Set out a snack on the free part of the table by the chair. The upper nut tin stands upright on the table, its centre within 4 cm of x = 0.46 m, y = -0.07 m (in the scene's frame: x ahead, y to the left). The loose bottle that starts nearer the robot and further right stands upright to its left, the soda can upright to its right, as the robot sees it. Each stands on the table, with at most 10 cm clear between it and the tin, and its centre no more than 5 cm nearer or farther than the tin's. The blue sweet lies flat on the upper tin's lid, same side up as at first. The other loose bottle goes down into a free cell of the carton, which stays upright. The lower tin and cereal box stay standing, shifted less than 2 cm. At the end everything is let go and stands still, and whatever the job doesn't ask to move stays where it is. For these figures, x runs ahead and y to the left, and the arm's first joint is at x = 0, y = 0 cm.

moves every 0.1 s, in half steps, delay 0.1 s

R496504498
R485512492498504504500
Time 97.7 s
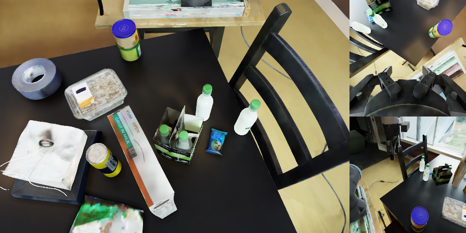C563 R519591407499600501423498563085

R470526481497510506500
R451542474495516511500
R436558469496520515500
R424568469494524517500
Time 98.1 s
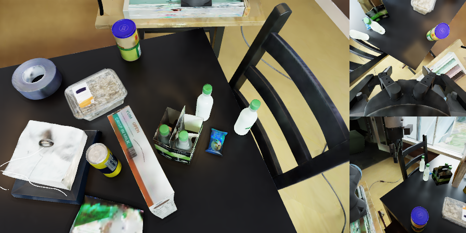C563 R511596403492600498428496570085

R414576472494528519500
R407580477492532521500
R403584483491536523500
R403584494489538524500
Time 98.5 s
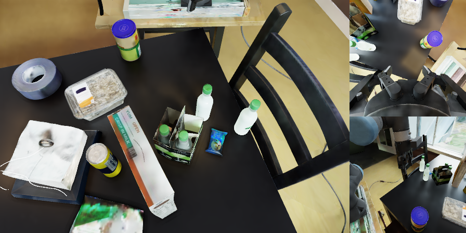C563 R495609397478598495444491582085

R404582503489538524500
R407578515489538524500
R414572524489538525500
R422566536489538524500
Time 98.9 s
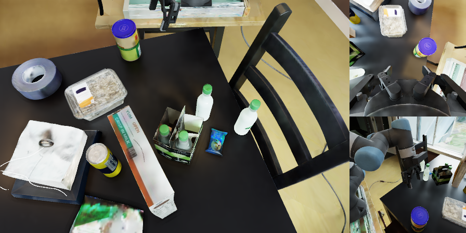C563 R477622398462592494466492594085

R432558540489536524500
R441550545488534520500
R453542546490530517500
R461534545492526515500
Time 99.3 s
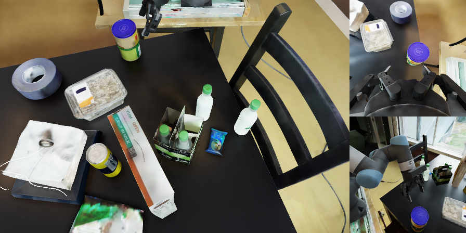C563 R466631405449586497488497599085

R473528540493520513500
R480520533495516511500
R491514523497510506500
R495510513
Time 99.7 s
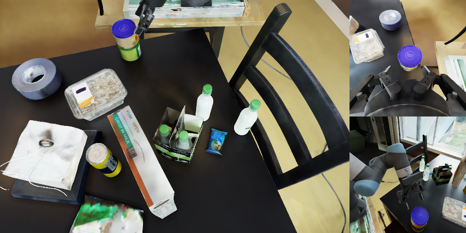C563 R461634410442582499499500600085

R501508508
R503506506
R503504506
R502504504
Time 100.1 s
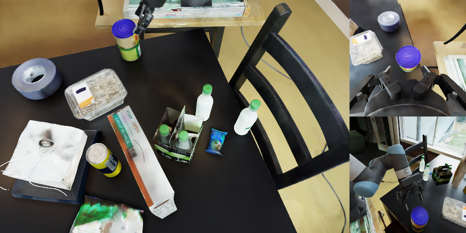C563 R461635411442582499499500600085

R502504504
R502504502
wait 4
R496510502
R491520505
R484526504
R484526502
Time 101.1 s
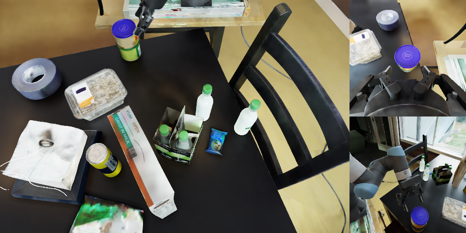C563 R460637412442582499499500600085

R482526500
R482528502
R482526500
R484526500
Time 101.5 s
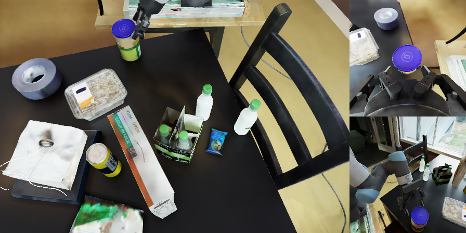C563 R457642412442582499499500600085

R482526500
R482526500
R484522500
R486520500
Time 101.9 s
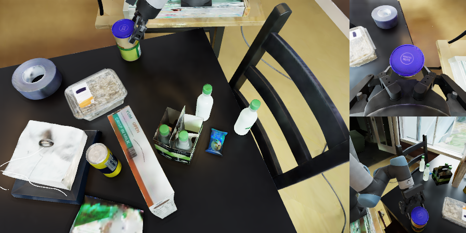C563 R454646412442582499499500600085

R488516499
R490514499
R496506498500500498460
R498502500500500498460
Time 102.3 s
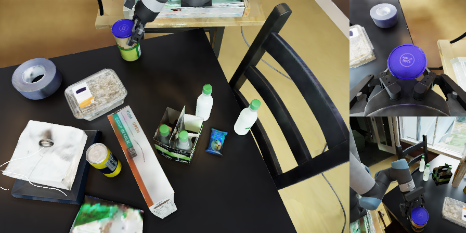C563 R453649412442582500499500600082

R498500500500500500460
R498500498500500500460
R498500498500500500460
R500500500500500500460
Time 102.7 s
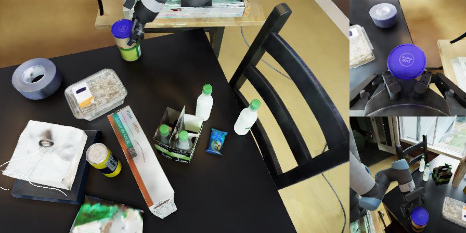C563 R452648412442582500499500600072

hold
hold
hold
hold
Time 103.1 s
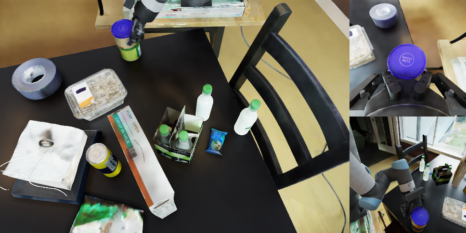C563 R452648412442582500499500600072

R505484495
R511464491
R529450476
R544450466
R544460466
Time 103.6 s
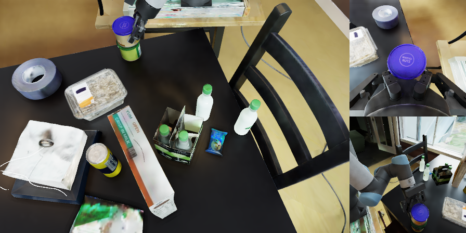C563 R457642409443582500499499600072

R533468474
R512480486
R503488492
R498494496
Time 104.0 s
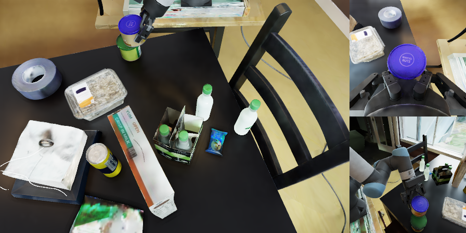C563 R462639406443582500499499600071

R498494496
R498494496
R496494498
R498496498
R498496498
hold
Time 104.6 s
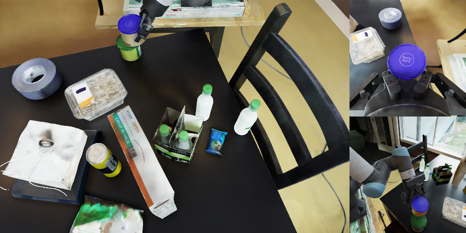C563 R461638406442582500499500600071

hold
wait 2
R509504489500498500490
R533518460500490500490
R569538423500480498490
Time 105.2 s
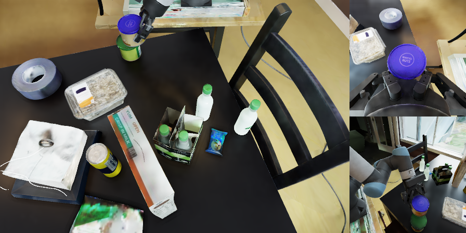C563 R463639403442582499498500600071

R606560395500470498490
R637574383500466500490
R656582391500464500490
R658582408500466500490
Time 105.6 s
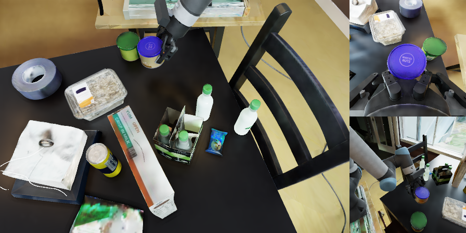C563 R485651384444582487478500597071

R637572437502472500490
R594550463500482500490
R545526487500492500490
R512508497
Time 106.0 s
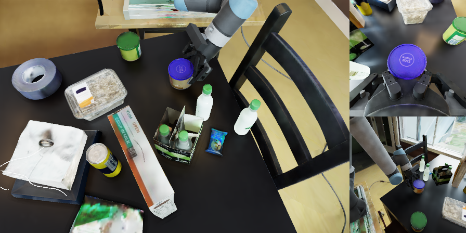C563 R504660375446582479465501594071

R502504500
R502504502
R502504502
hold
R500514502
R500524502
R500526502
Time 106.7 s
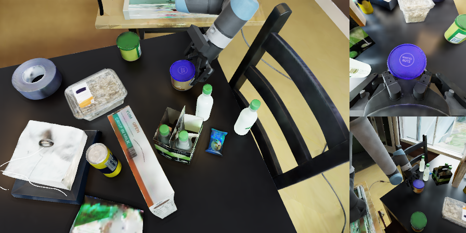C563 R504662375446582479465501594071

R500520502
R500510502502500500514
R500506502502500500513
R500502502502500500513
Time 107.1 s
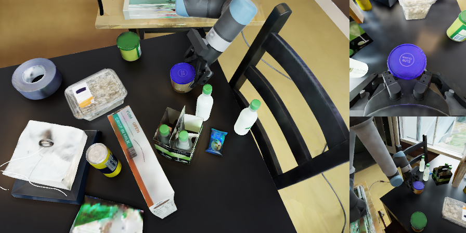C563 R504664375446582480465500594078

R500500500500500500507
hold
hold
hold
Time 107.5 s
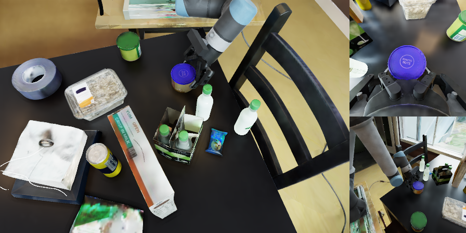C563 R504664375446582480465500594084

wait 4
R513482507
R525462511
R543434505502496498500
R552424496502492496500
R554422461505482489484
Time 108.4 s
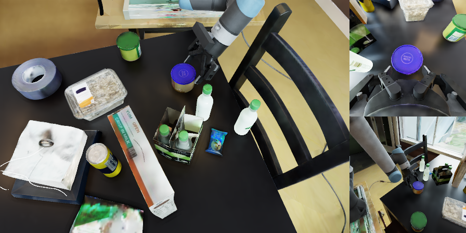C563 R510655376448583480463499593084

R550430434508474483484
R544438416512470478475
R545442420512470478488
R533454440508476485485
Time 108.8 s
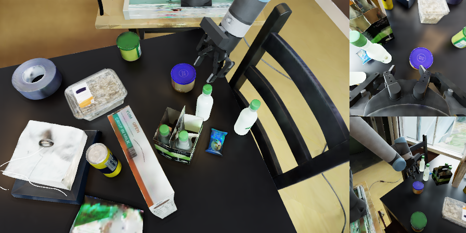C563 R519644364461589478448498585057

R525464453505482489495
R511480476502492496495
R505488487
R500496498
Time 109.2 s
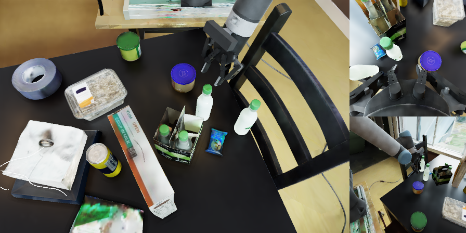C563 R522640358467592477441499581052

R498496498
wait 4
R497478474502498498500
R487432423503490494500
R476384384505486489500
R475388396505486489500
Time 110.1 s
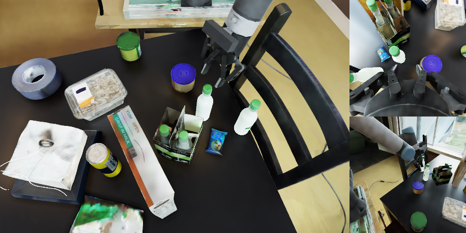C563 R520629347471593477438500578052

R486440447503492496500
R496488486
R498508502
R500506502
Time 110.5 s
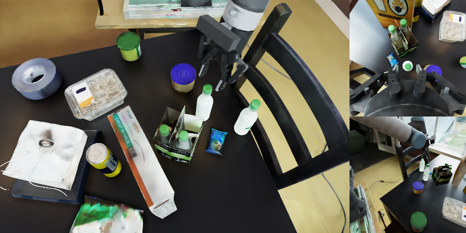C563 R518621340474594477435500576052

R500508502
R500508502
R500506502
hold
hold
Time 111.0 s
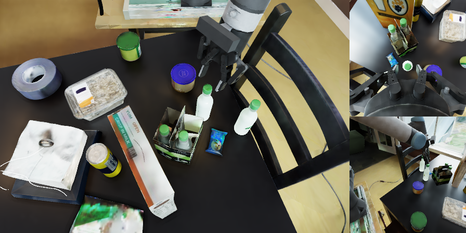C563 R518621340474594477435500576052

R498512500
R498522500
R498522500
R498520500
R498520500
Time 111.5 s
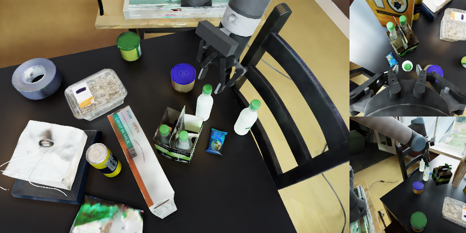C563 R518625340474594477435500576052

R496522498
R496516500
R496514500
R498514500
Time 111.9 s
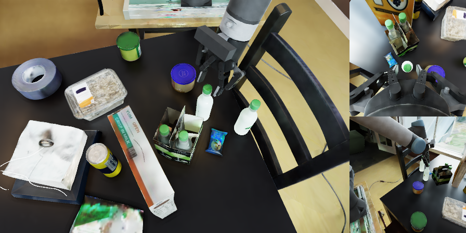C563 R518628340474594477435500576052

R498516498
R498514498
R498512500
R498510500
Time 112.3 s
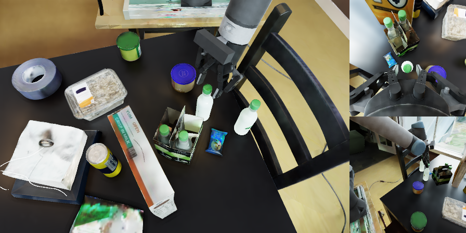C563 R518630340474594477435500576052

R498510500
R498506500500500498460
R500504500500500498460
R500500500500500500460
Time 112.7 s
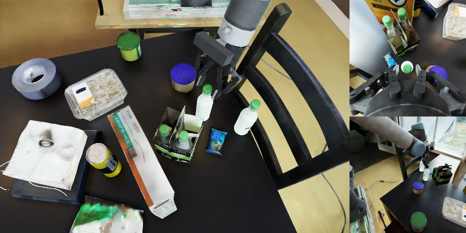C563 R517631340474594477435500576034

R500500500500500500466
R498500500500500500476
R500500500500500500476
R500500500500500500476
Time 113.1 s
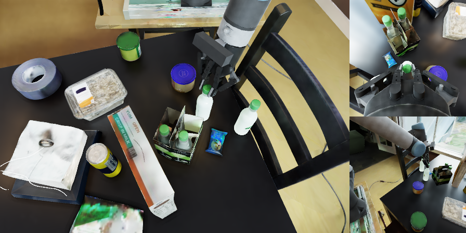C563 R517631340474594477435500576024

hold
hold
hold
hold
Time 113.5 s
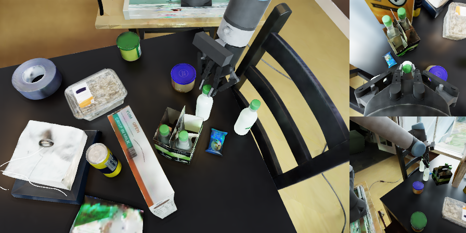C563 R517631340474594477435500576024

R500486500
R500472500
R500474500
R500484498
R500492498
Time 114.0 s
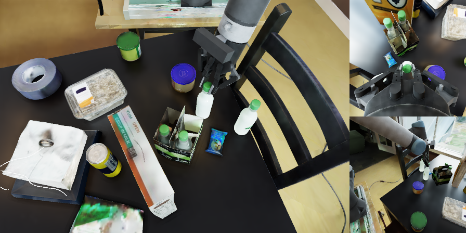C563 R517629341474594478435500576024

R500492498
R500494498
R500496498
hold
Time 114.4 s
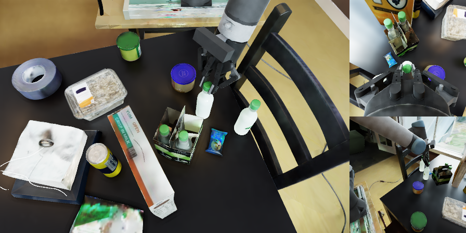C563 R517628340474594478435500576024

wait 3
R513494541500508500490
R540490634500520500490
R559492721500532500490
R552502711500530500490
R526506616500518500490
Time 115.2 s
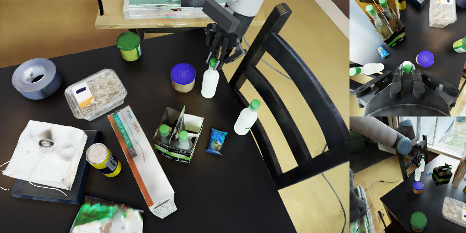C563 R525626370471594482447500585024

R508504533
hold
R500504502
R500504502
R500504502
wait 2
R500512502
R500520502
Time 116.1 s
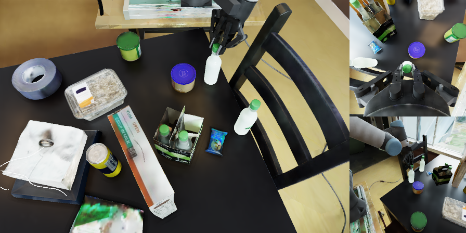C563 R526627374471594482449501586024

R500522500
R500516500
R500510500500500500518
R500506502500500500518
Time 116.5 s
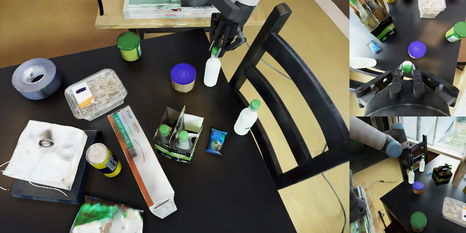C563 R526630374471594482449501586024

R500502500500500500518
R500502502502500500509
hold
hold
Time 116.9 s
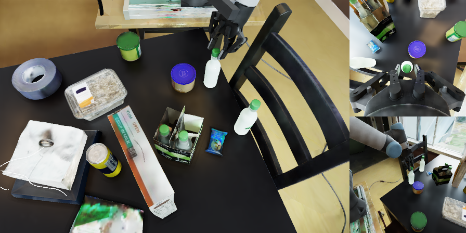C563 R526630375471594483449500586042

hold
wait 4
R502478500
R504456502
R516434480502508496500
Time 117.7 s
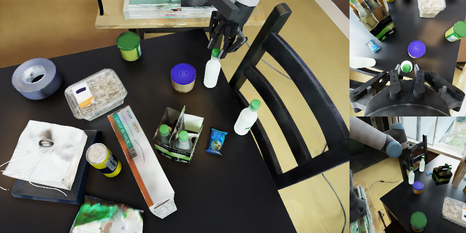C563 R527627375471594483449500586042

R525430459501516490500
R533434436502524484509
R532444434504526481509
R526460445504522485509
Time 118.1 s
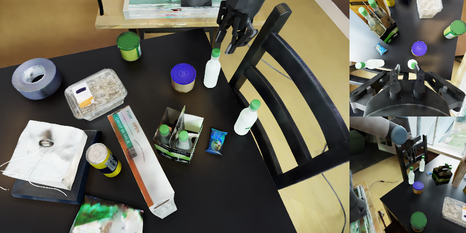C563 R531616365477597488461502592050

R521470457503518490500
R510486481502508496500
R505492491
hold
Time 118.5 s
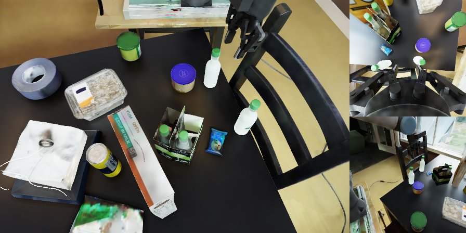C563 R534612360480598491468502595051

hold
hold
R508502485500504496500
R524508445501514490500
R544518396504528481500
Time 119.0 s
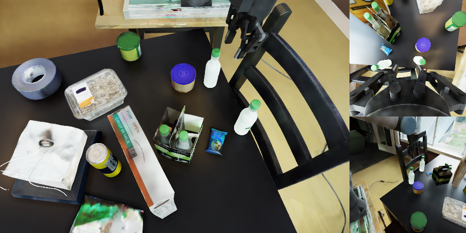C563 R535612357482598492470503595051

R562530360505538475500
R567544353507540473500
R563548372507536477500
R544538414508526483500
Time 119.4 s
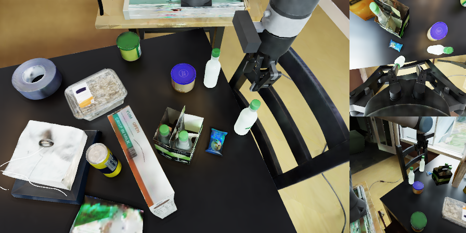C563 R546619332496600498494502600051

R522520461505512491500
R505506491
hold
hold
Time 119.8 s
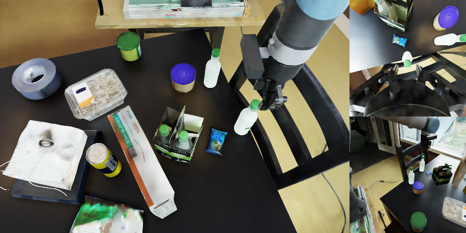C563 R549621327500600500499500600051

hold
R500512500
R500522500
R498530502
R498530502
R498532502
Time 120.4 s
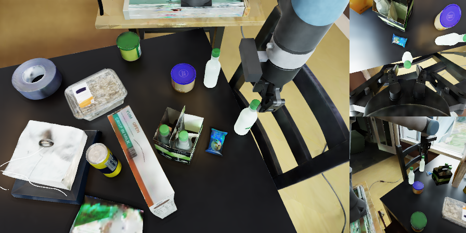C563 R549625327500600500499500600051

R500532502
R500528502
R500524502
R500520500
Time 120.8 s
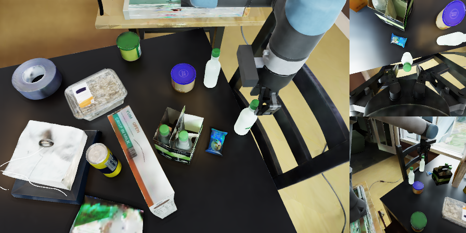C563 R549629327500600500499500600051

R500518502
R500512500500500500460
R500508502500500500460
R500504500500500500460
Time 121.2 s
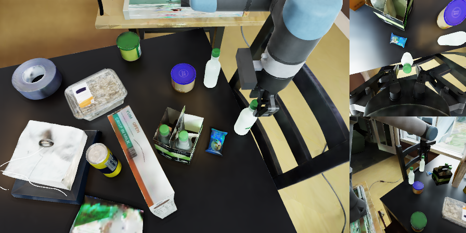C563 R549631327500600500499500600033

R500504502500500500467
R500504502500500500476
R500504502500500500476
R500502502502500500476
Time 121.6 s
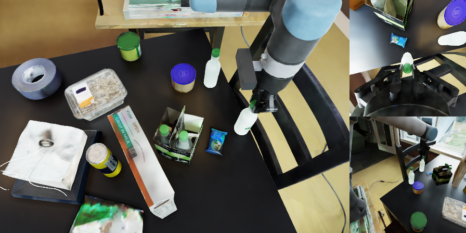C563 R549631327500600499499501600024

hold
hold
hold
hold
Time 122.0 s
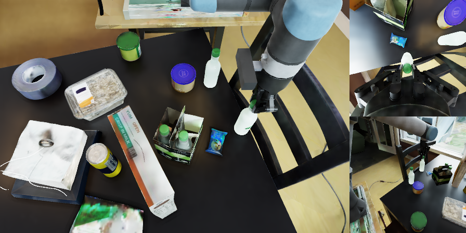C563 R549631328500600500499500600024

R492480499500504500490
R486458498
R463430492500514500490
R444416489500520500490
R429404482498526500490
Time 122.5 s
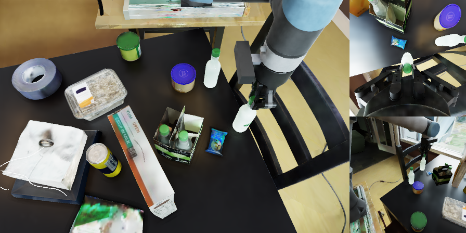C563 R544622327500600501506499600024

R427400483498526500490
R427398483498526500490
R425396483498526500490
R430402484498524500490
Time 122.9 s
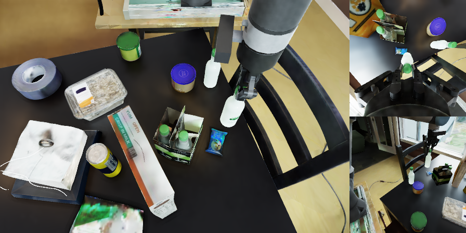C563 R531606324500600501522499598024

R434406484498524500490
R450426488498518500490
R463442490498514500490
R481472496500506500490
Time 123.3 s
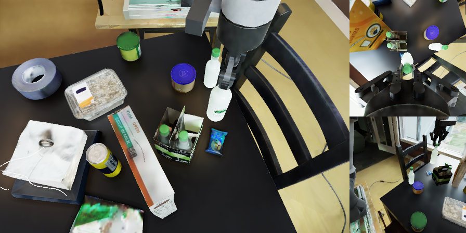C563 R521593322500600500534500594024

R492484497
R498496498
R500496498
hold
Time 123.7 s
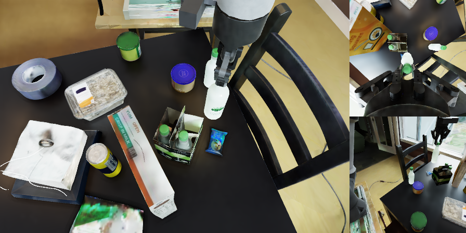C563 R520591321500600500535500594024

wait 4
R475516493
R430544484
R411558482
R440540489
R480516498
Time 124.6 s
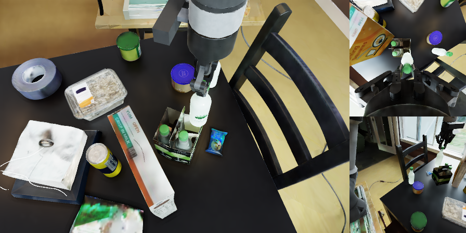C563 R508598319500600500535500594024

hold
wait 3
R494504503
R490508503
R490512503
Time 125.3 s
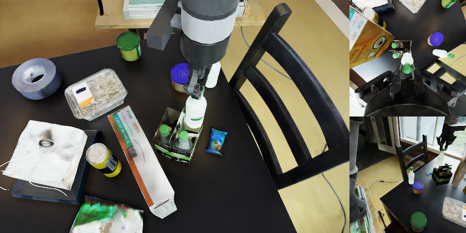C563 R508599319500600501535499594024

R494512503
R496514502
R498514500
R498514500
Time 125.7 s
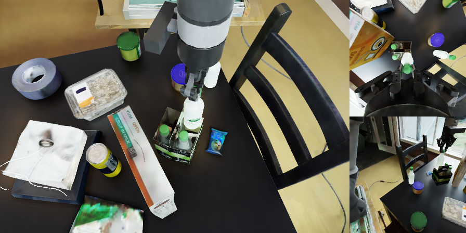C563 R507602319500600500535500594024

R500514500
R500518502
R500518500
R500526500
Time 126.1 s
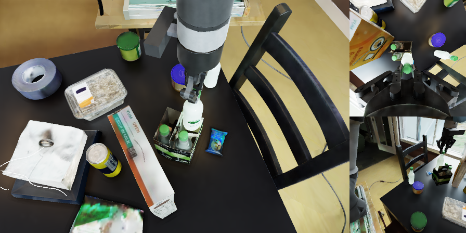C563 R507604319500600500535500594024

R500530500
R500536502
R500536502
R500538500
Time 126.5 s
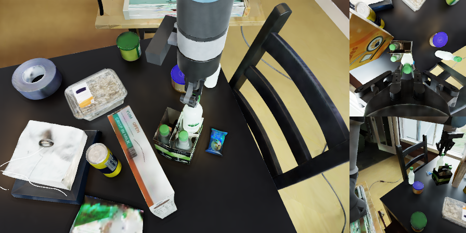C563 R507609319500600500535500594024

R500536500
R500536500
R500536502
R500538500
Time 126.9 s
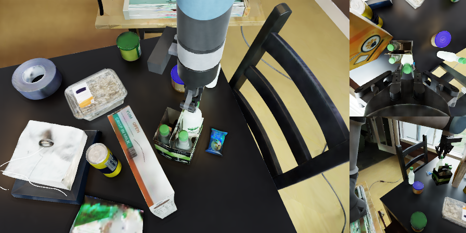C563 R507615319500600500535500594024

R500538500
R500536500
R500536502
R500536502
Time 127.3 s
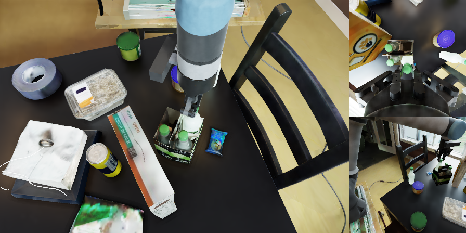C563 R507621319500600500535500594024

R500538502
R500536500
R500534500
R500528500
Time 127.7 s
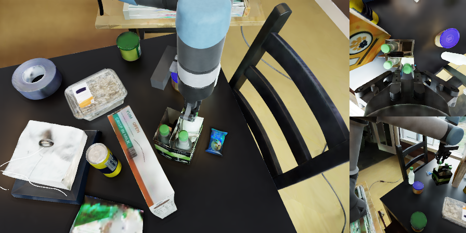C563 R507627319500600500535500594024

R500522502
R500512502500500500514
R500508502500500500514
R500504500500500500514
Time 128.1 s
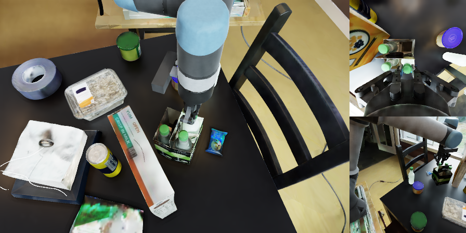C563 R507629319500600500535500594031

R500502500500500500507
hold
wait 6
R500476502
R500452502
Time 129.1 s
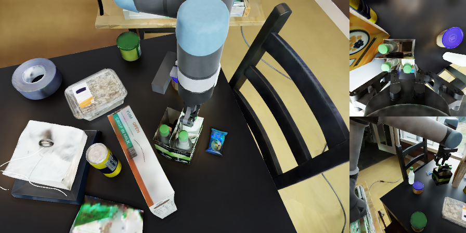C563 R507629319500600500535500594038

R471428514500504498507
R444420523498506496507
R418418536495510495515
R414422539493510493509
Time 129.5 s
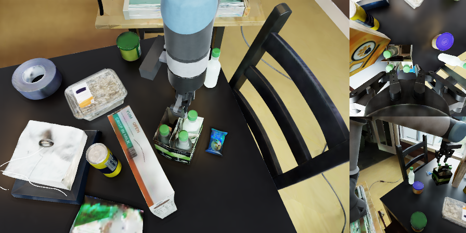C563 R499617323502600500538499593046

R408424541495510493517
R408426541495510493509
R408424541495510493516
R410424541493510493508
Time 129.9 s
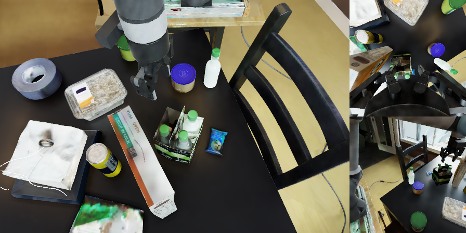C563 R482606330507600497544499590064

R414426539495508493515
R418430536495508495508
R437442528495506495510
R454454522496506497500
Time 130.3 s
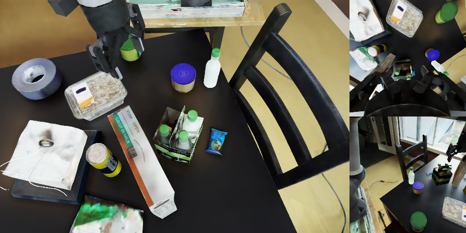C563 R467595337511599494548499588079

R479472511
R491480505
R500488500
R500488500
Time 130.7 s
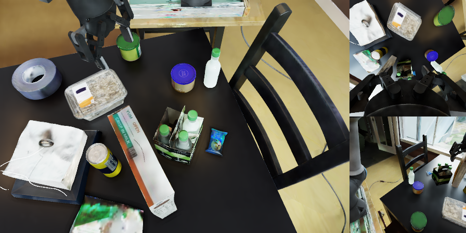C563 R465593338512599494550499587082

R500488500
R500488500
R500492500
R500496500
hold
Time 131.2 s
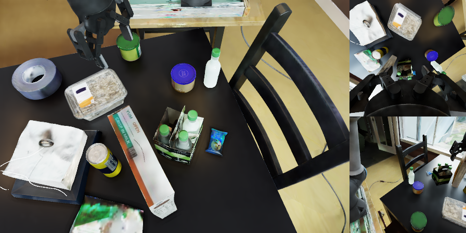C563 R465592338512599493550500587082

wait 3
R494506487
R476524453
R455556407
R436592367
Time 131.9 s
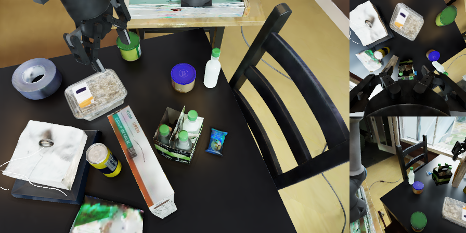C563 R461595331512599493550501587082

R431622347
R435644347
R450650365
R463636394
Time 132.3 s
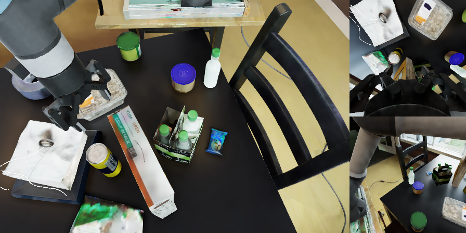C563 R449617305512599492550501587082

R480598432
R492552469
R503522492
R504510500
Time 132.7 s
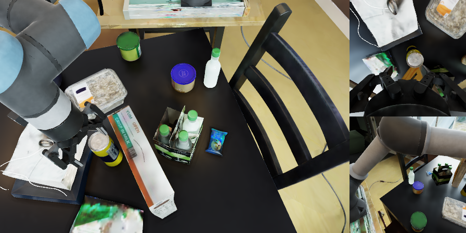C563 R446628296512599493550501587082

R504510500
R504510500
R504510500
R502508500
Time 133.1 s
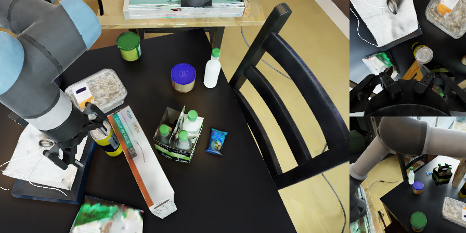C563 R446628296512599493550500587082

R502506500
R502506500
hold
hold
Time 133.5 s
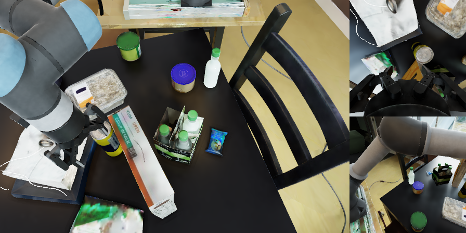C563 R446629296512599493550500587082

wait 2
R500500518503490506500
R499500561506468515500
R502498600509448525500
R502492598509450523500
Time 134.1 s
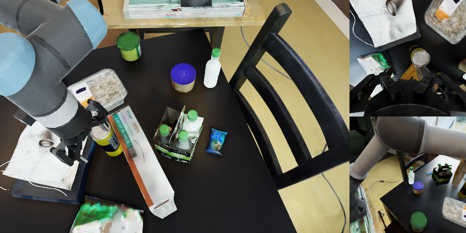C563 R446631305506600498535500594082

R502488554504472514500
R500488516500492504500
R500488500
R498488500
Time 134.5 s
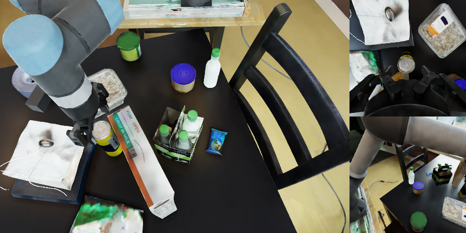C563 R447631312501600501523499597082

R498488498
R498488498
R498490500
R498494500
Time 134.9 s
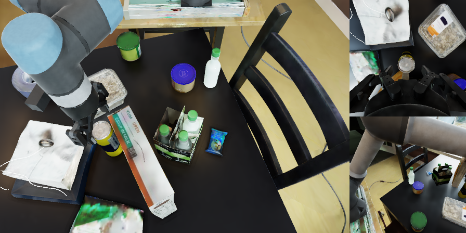C563 R447630312500600500523500597082

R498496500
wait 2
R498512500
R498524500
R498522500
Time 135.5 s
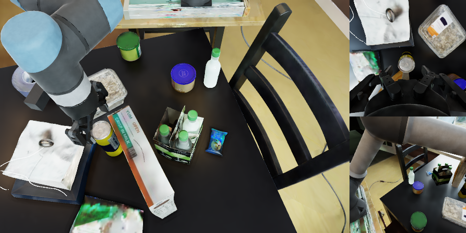C563 R447630312500600500523500597082

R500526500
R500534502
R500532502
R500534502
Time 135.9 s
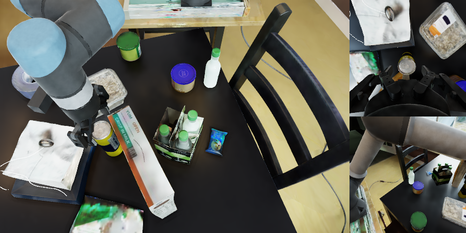C563 R446633312500600499523501597082

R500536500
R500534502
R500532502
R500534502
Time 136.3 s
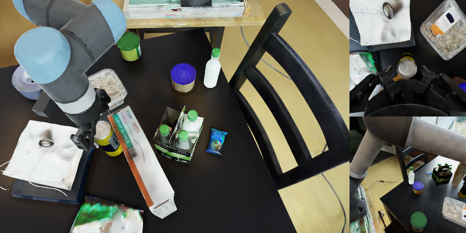C563 R446637312500600499523501597082

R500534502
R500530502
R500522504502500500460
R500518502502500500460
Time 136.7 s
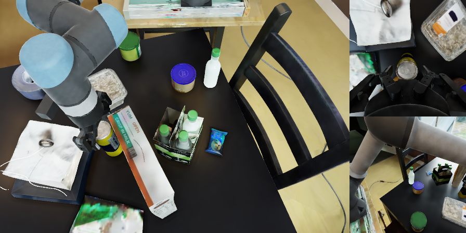C563 R446640312500600499523501597079

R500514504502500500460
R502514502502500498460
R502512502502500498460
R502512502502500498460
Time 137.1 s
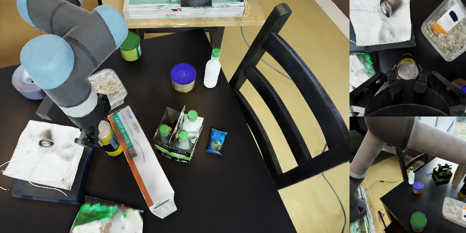C563 R446640312500600500523500597055

R502512502502500500460
R502512502
R502510502
R502512502
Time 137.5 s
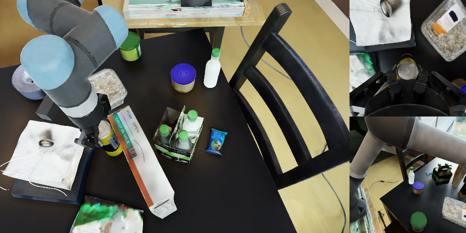C563 R446640312499600500523500597055

R502510502
R507490509
R512470515
R531450539
R545442557
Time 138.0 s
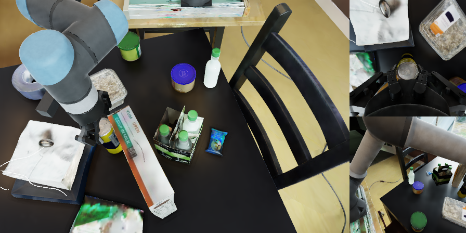C563 R448636314500600501523499597055

R557436576
R557432576
R557434572
R554436566
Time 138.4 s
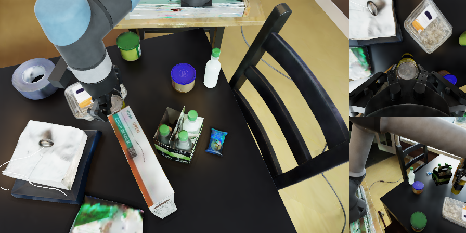C563 R458626328500600501523499597055

R542450549
R531462539
R516478518
R509488509
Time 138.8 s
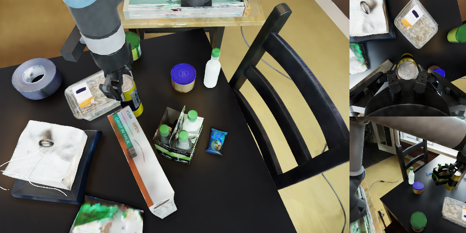C563 R464619336500600501523499597055

R504494500
R504494500
R502494500
R502494500
R502496500
hold
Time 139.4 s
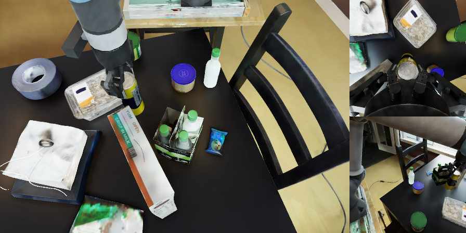C563 R464619336500600501523499597055

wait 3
R503504508498496500490
R510518535500486500490
R523536572500470500490
R535554607500456500490
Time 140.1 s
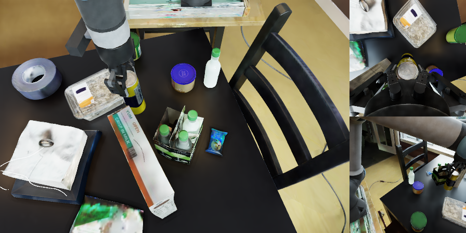C563 R466621341500600500516500599055

R544564630500448500490
R551568637500448500490
R552564633500450500490
R548554611500458500490
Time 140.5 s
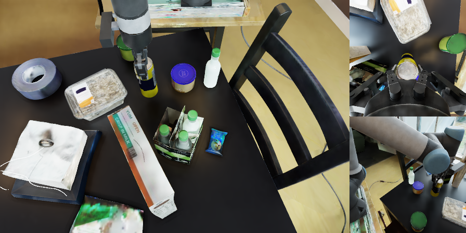C563 R475633365500600500483500599055

R531538575500472500490
R514518533500488500490
R501504508
hold
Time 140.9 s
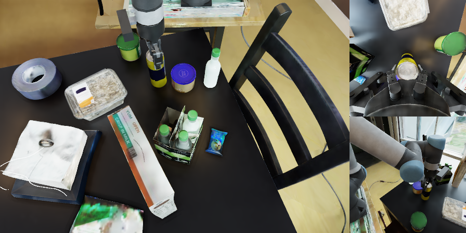C563 R479638374500600500471500596055

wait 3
R498510500
R498518500
R500522500
R500518500
R500512500500500500519
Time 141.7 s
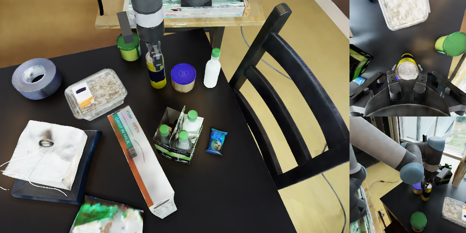C563 R479640374499600500471500596055

R500508500500500500519
R500506502502500498519
R502506502502500498512
R502506502
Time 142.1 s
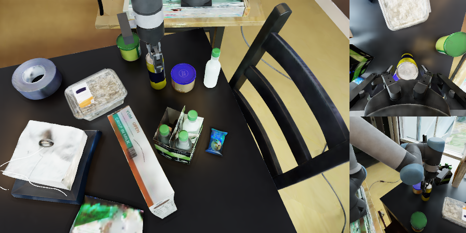C563 R479640374500600500471500596074

hold
hold
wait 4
R500478500
R500454500
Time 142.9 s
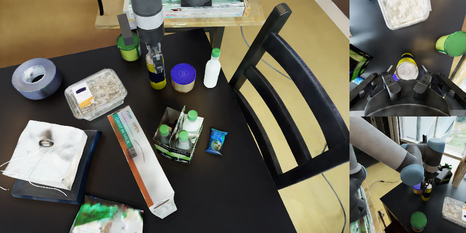C563 R479641374500600500472500596074

R512426503
R527412503
R557414507
R577424507
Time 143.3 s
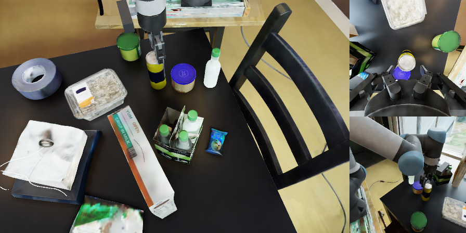C563 R484627375501600501472500596074

R588436510
R584440508
R563452507
R547462504
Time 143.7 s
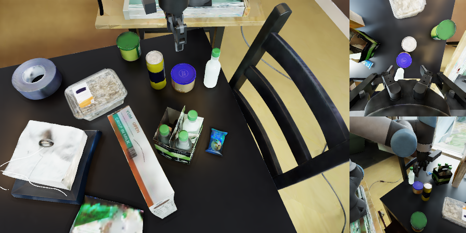C563 R499618377501600501471499596074

R522478501
R510488499
R500494498
R500494498
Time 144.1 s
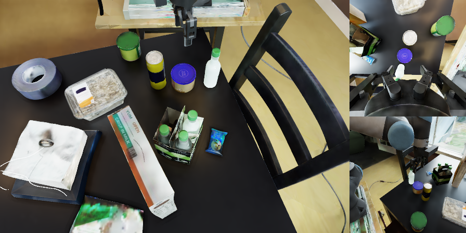C563 R501615377500600500472500596074

R500494498
R500494498
R500496498
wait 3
R500504486498496502500
R505522445497484504500
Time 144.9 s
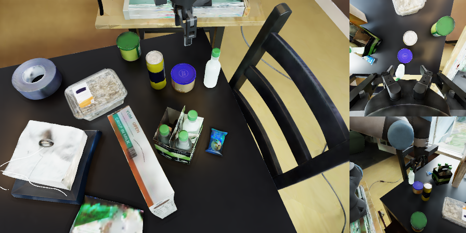C563 R501615377500600500471500596074

R515552391493468509500
R532586343492454513500
R555616320490444517500
R580640313490440517500
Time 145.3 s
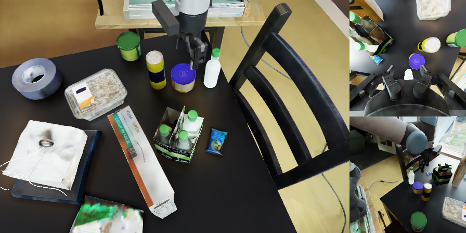C563 R506628353493600493448502586074

R602654329490440517500
R610654356490446515500
R598632396492456513500
R567592438495472509500
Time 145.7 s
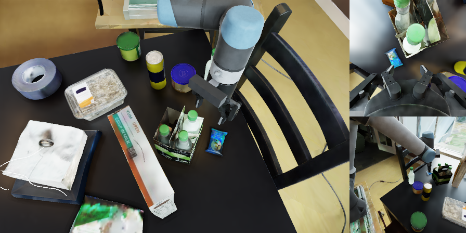C563 R525653325488598483422501563074

R531546474498488504500
R507516495
R500506502
R500506502
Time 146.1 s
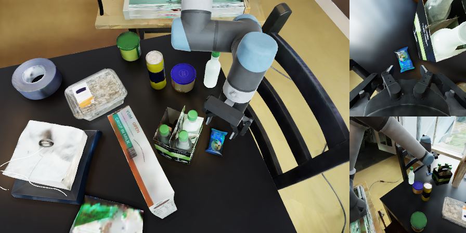C563 R529658322487597481419500559074

R500506502
R498504502
R500504500
R500502500
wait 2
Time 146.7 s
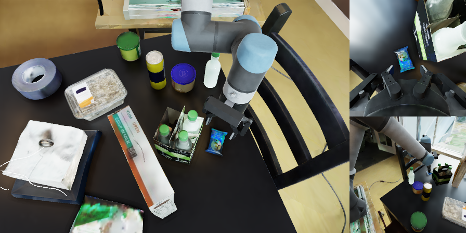C563 R529659322487597482419500559074

hold
R502510500500506500500
R504520500500512500500
R506528499500512500500
R504528500500508500500
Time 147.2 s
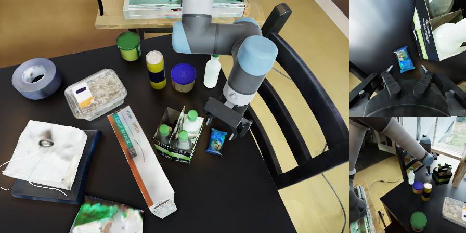C563 R529662322486597483422500563074

R504524498
R502520500
R502516500
R500514500
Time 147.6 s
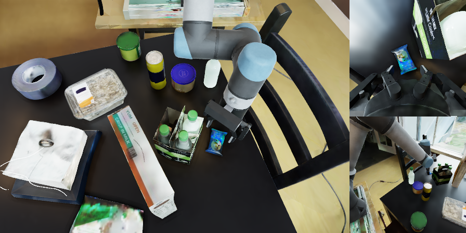C563 R529665322485597483423500564074

R500510500
R500506500
hold
hold
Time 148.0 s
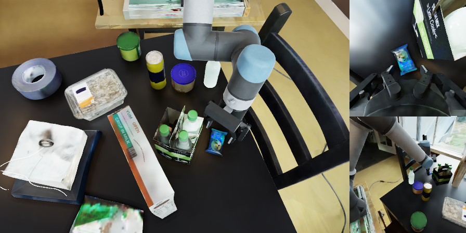C563 R529666322485597483423500564074

R500500500500500500460
R500500500500500500460
R500500500500500500460
R500500500500500500460
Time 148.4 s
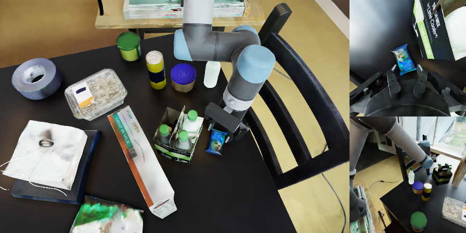C563 R529667322485597483423500564047

R500500500500500500460
R500500500500500500460
R500500500500500500460
hold
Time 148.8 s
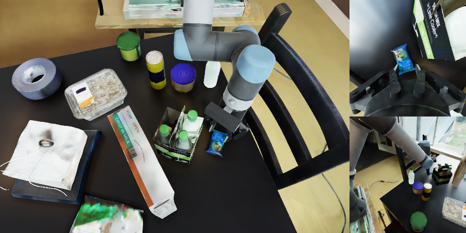C563 R529667322485597483423500564046

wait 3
R503480506
R503458512
R512430533
R518418550
R522414562
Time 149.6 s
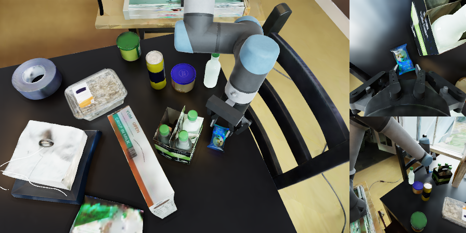C563 R531657327485597483423500564046

R519416558
R515434544
R512450533
R508474515
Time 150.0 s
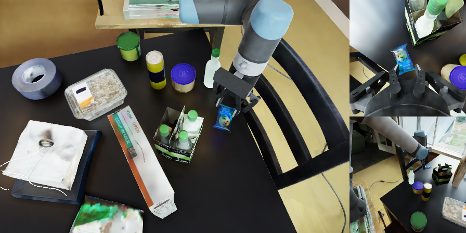C563 R534646335485597483423500564046

R503484508
R502492500
R500494500
R500494500
R500494500
R500494500
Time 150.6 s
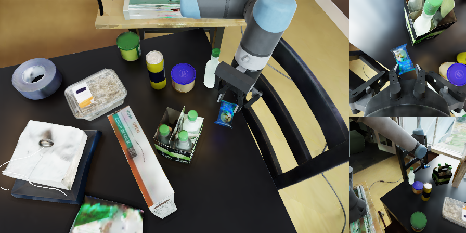C563 R534644336485597483423500564046

hold
hold
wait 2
R479490523500510500490
R427470579500532500490
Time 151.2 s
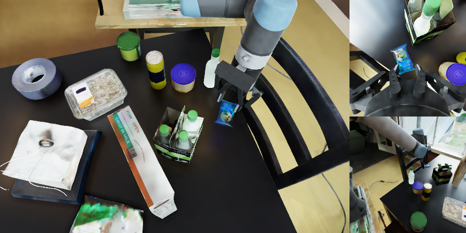C563 R534644337485597483424500565046

R374452656500558500490
R354450709500574500490
R376466712500572500490
R422486658500554500490
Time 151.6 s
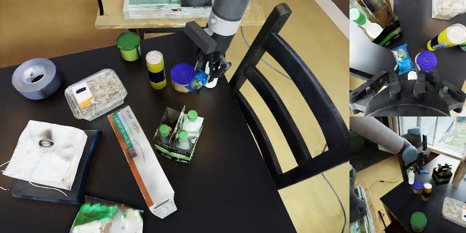C563 R511636369480597490455500589046

R465496579500526500490
R492500519500508500490
hold
hold
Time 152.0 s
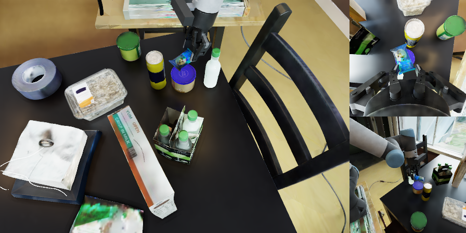C563 R507635379479597492466500594046

hold
hold
R500514500
R500524502
R500534502
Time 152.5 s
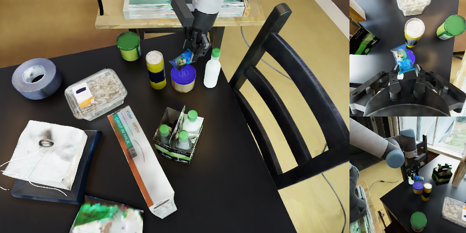C563 R507637379479597492466500594046

R498534504
R498534504
R498534504
R500534504
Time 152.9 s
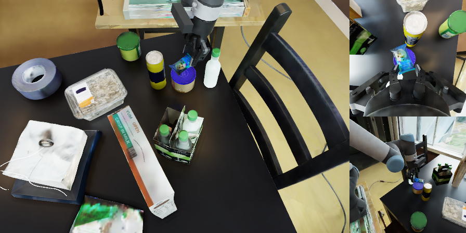C563 R507642379479597492466500594046

R500536504
R500534504
R500534504
R500526504
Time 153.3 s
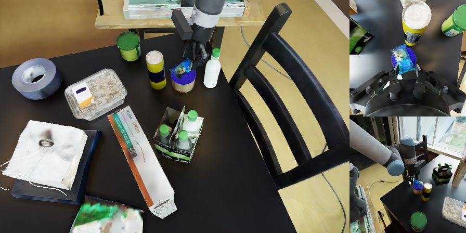C563 R507648379479597492466500594046

R500522504
R500512502500500500514
R500508502500500500512
R500502502500500500512
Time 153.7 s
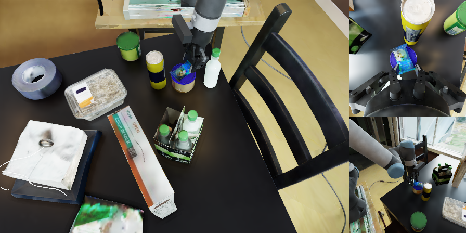C563 R507650379478597492466500594052

R500504502500500500506
hold
hold
hold
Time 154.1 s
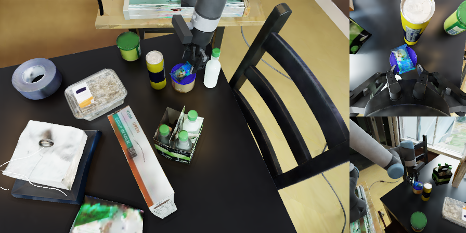C563 R507651379478597492466500594058

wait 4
R497472504
R495444509
R481410530500500500512
R471398548500500500512
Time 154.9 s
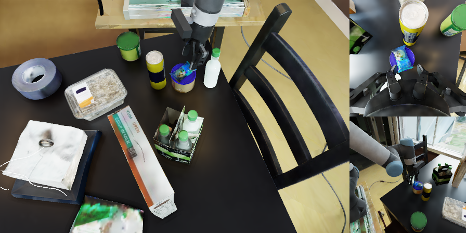C563 R506643382479597493466500594059

R461392561500500500521
R463398561498500500510
R469418548498500500513
R478436535498500500505
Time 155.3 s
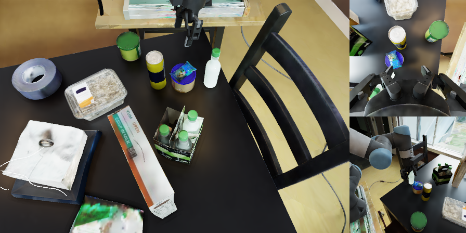C563 R499625393478597492466500594080

R490468515
R497484504
R500496496
R500496498
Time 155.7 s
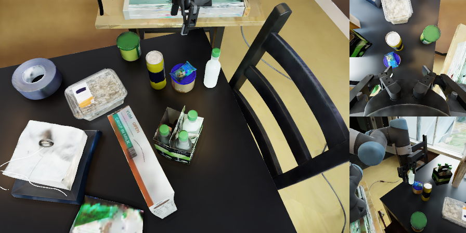C563 R498622395479597493466500594085

R500496498
R500496498
hold
hold
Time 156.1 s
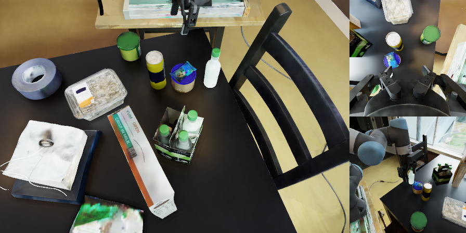C563 R498622395479597492466500594085

hold
hold
hold
hold
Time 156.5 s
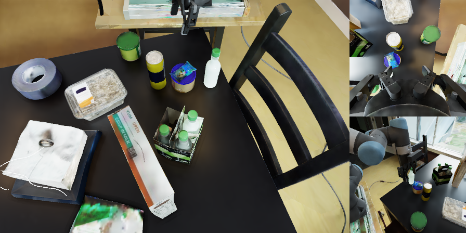C563 R498622395479597492466500594085

hold
hold
hold
hold
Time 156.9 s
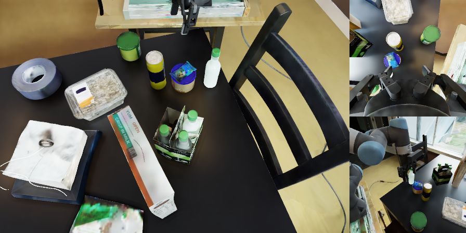C563 R498622395479597492466500594085

done
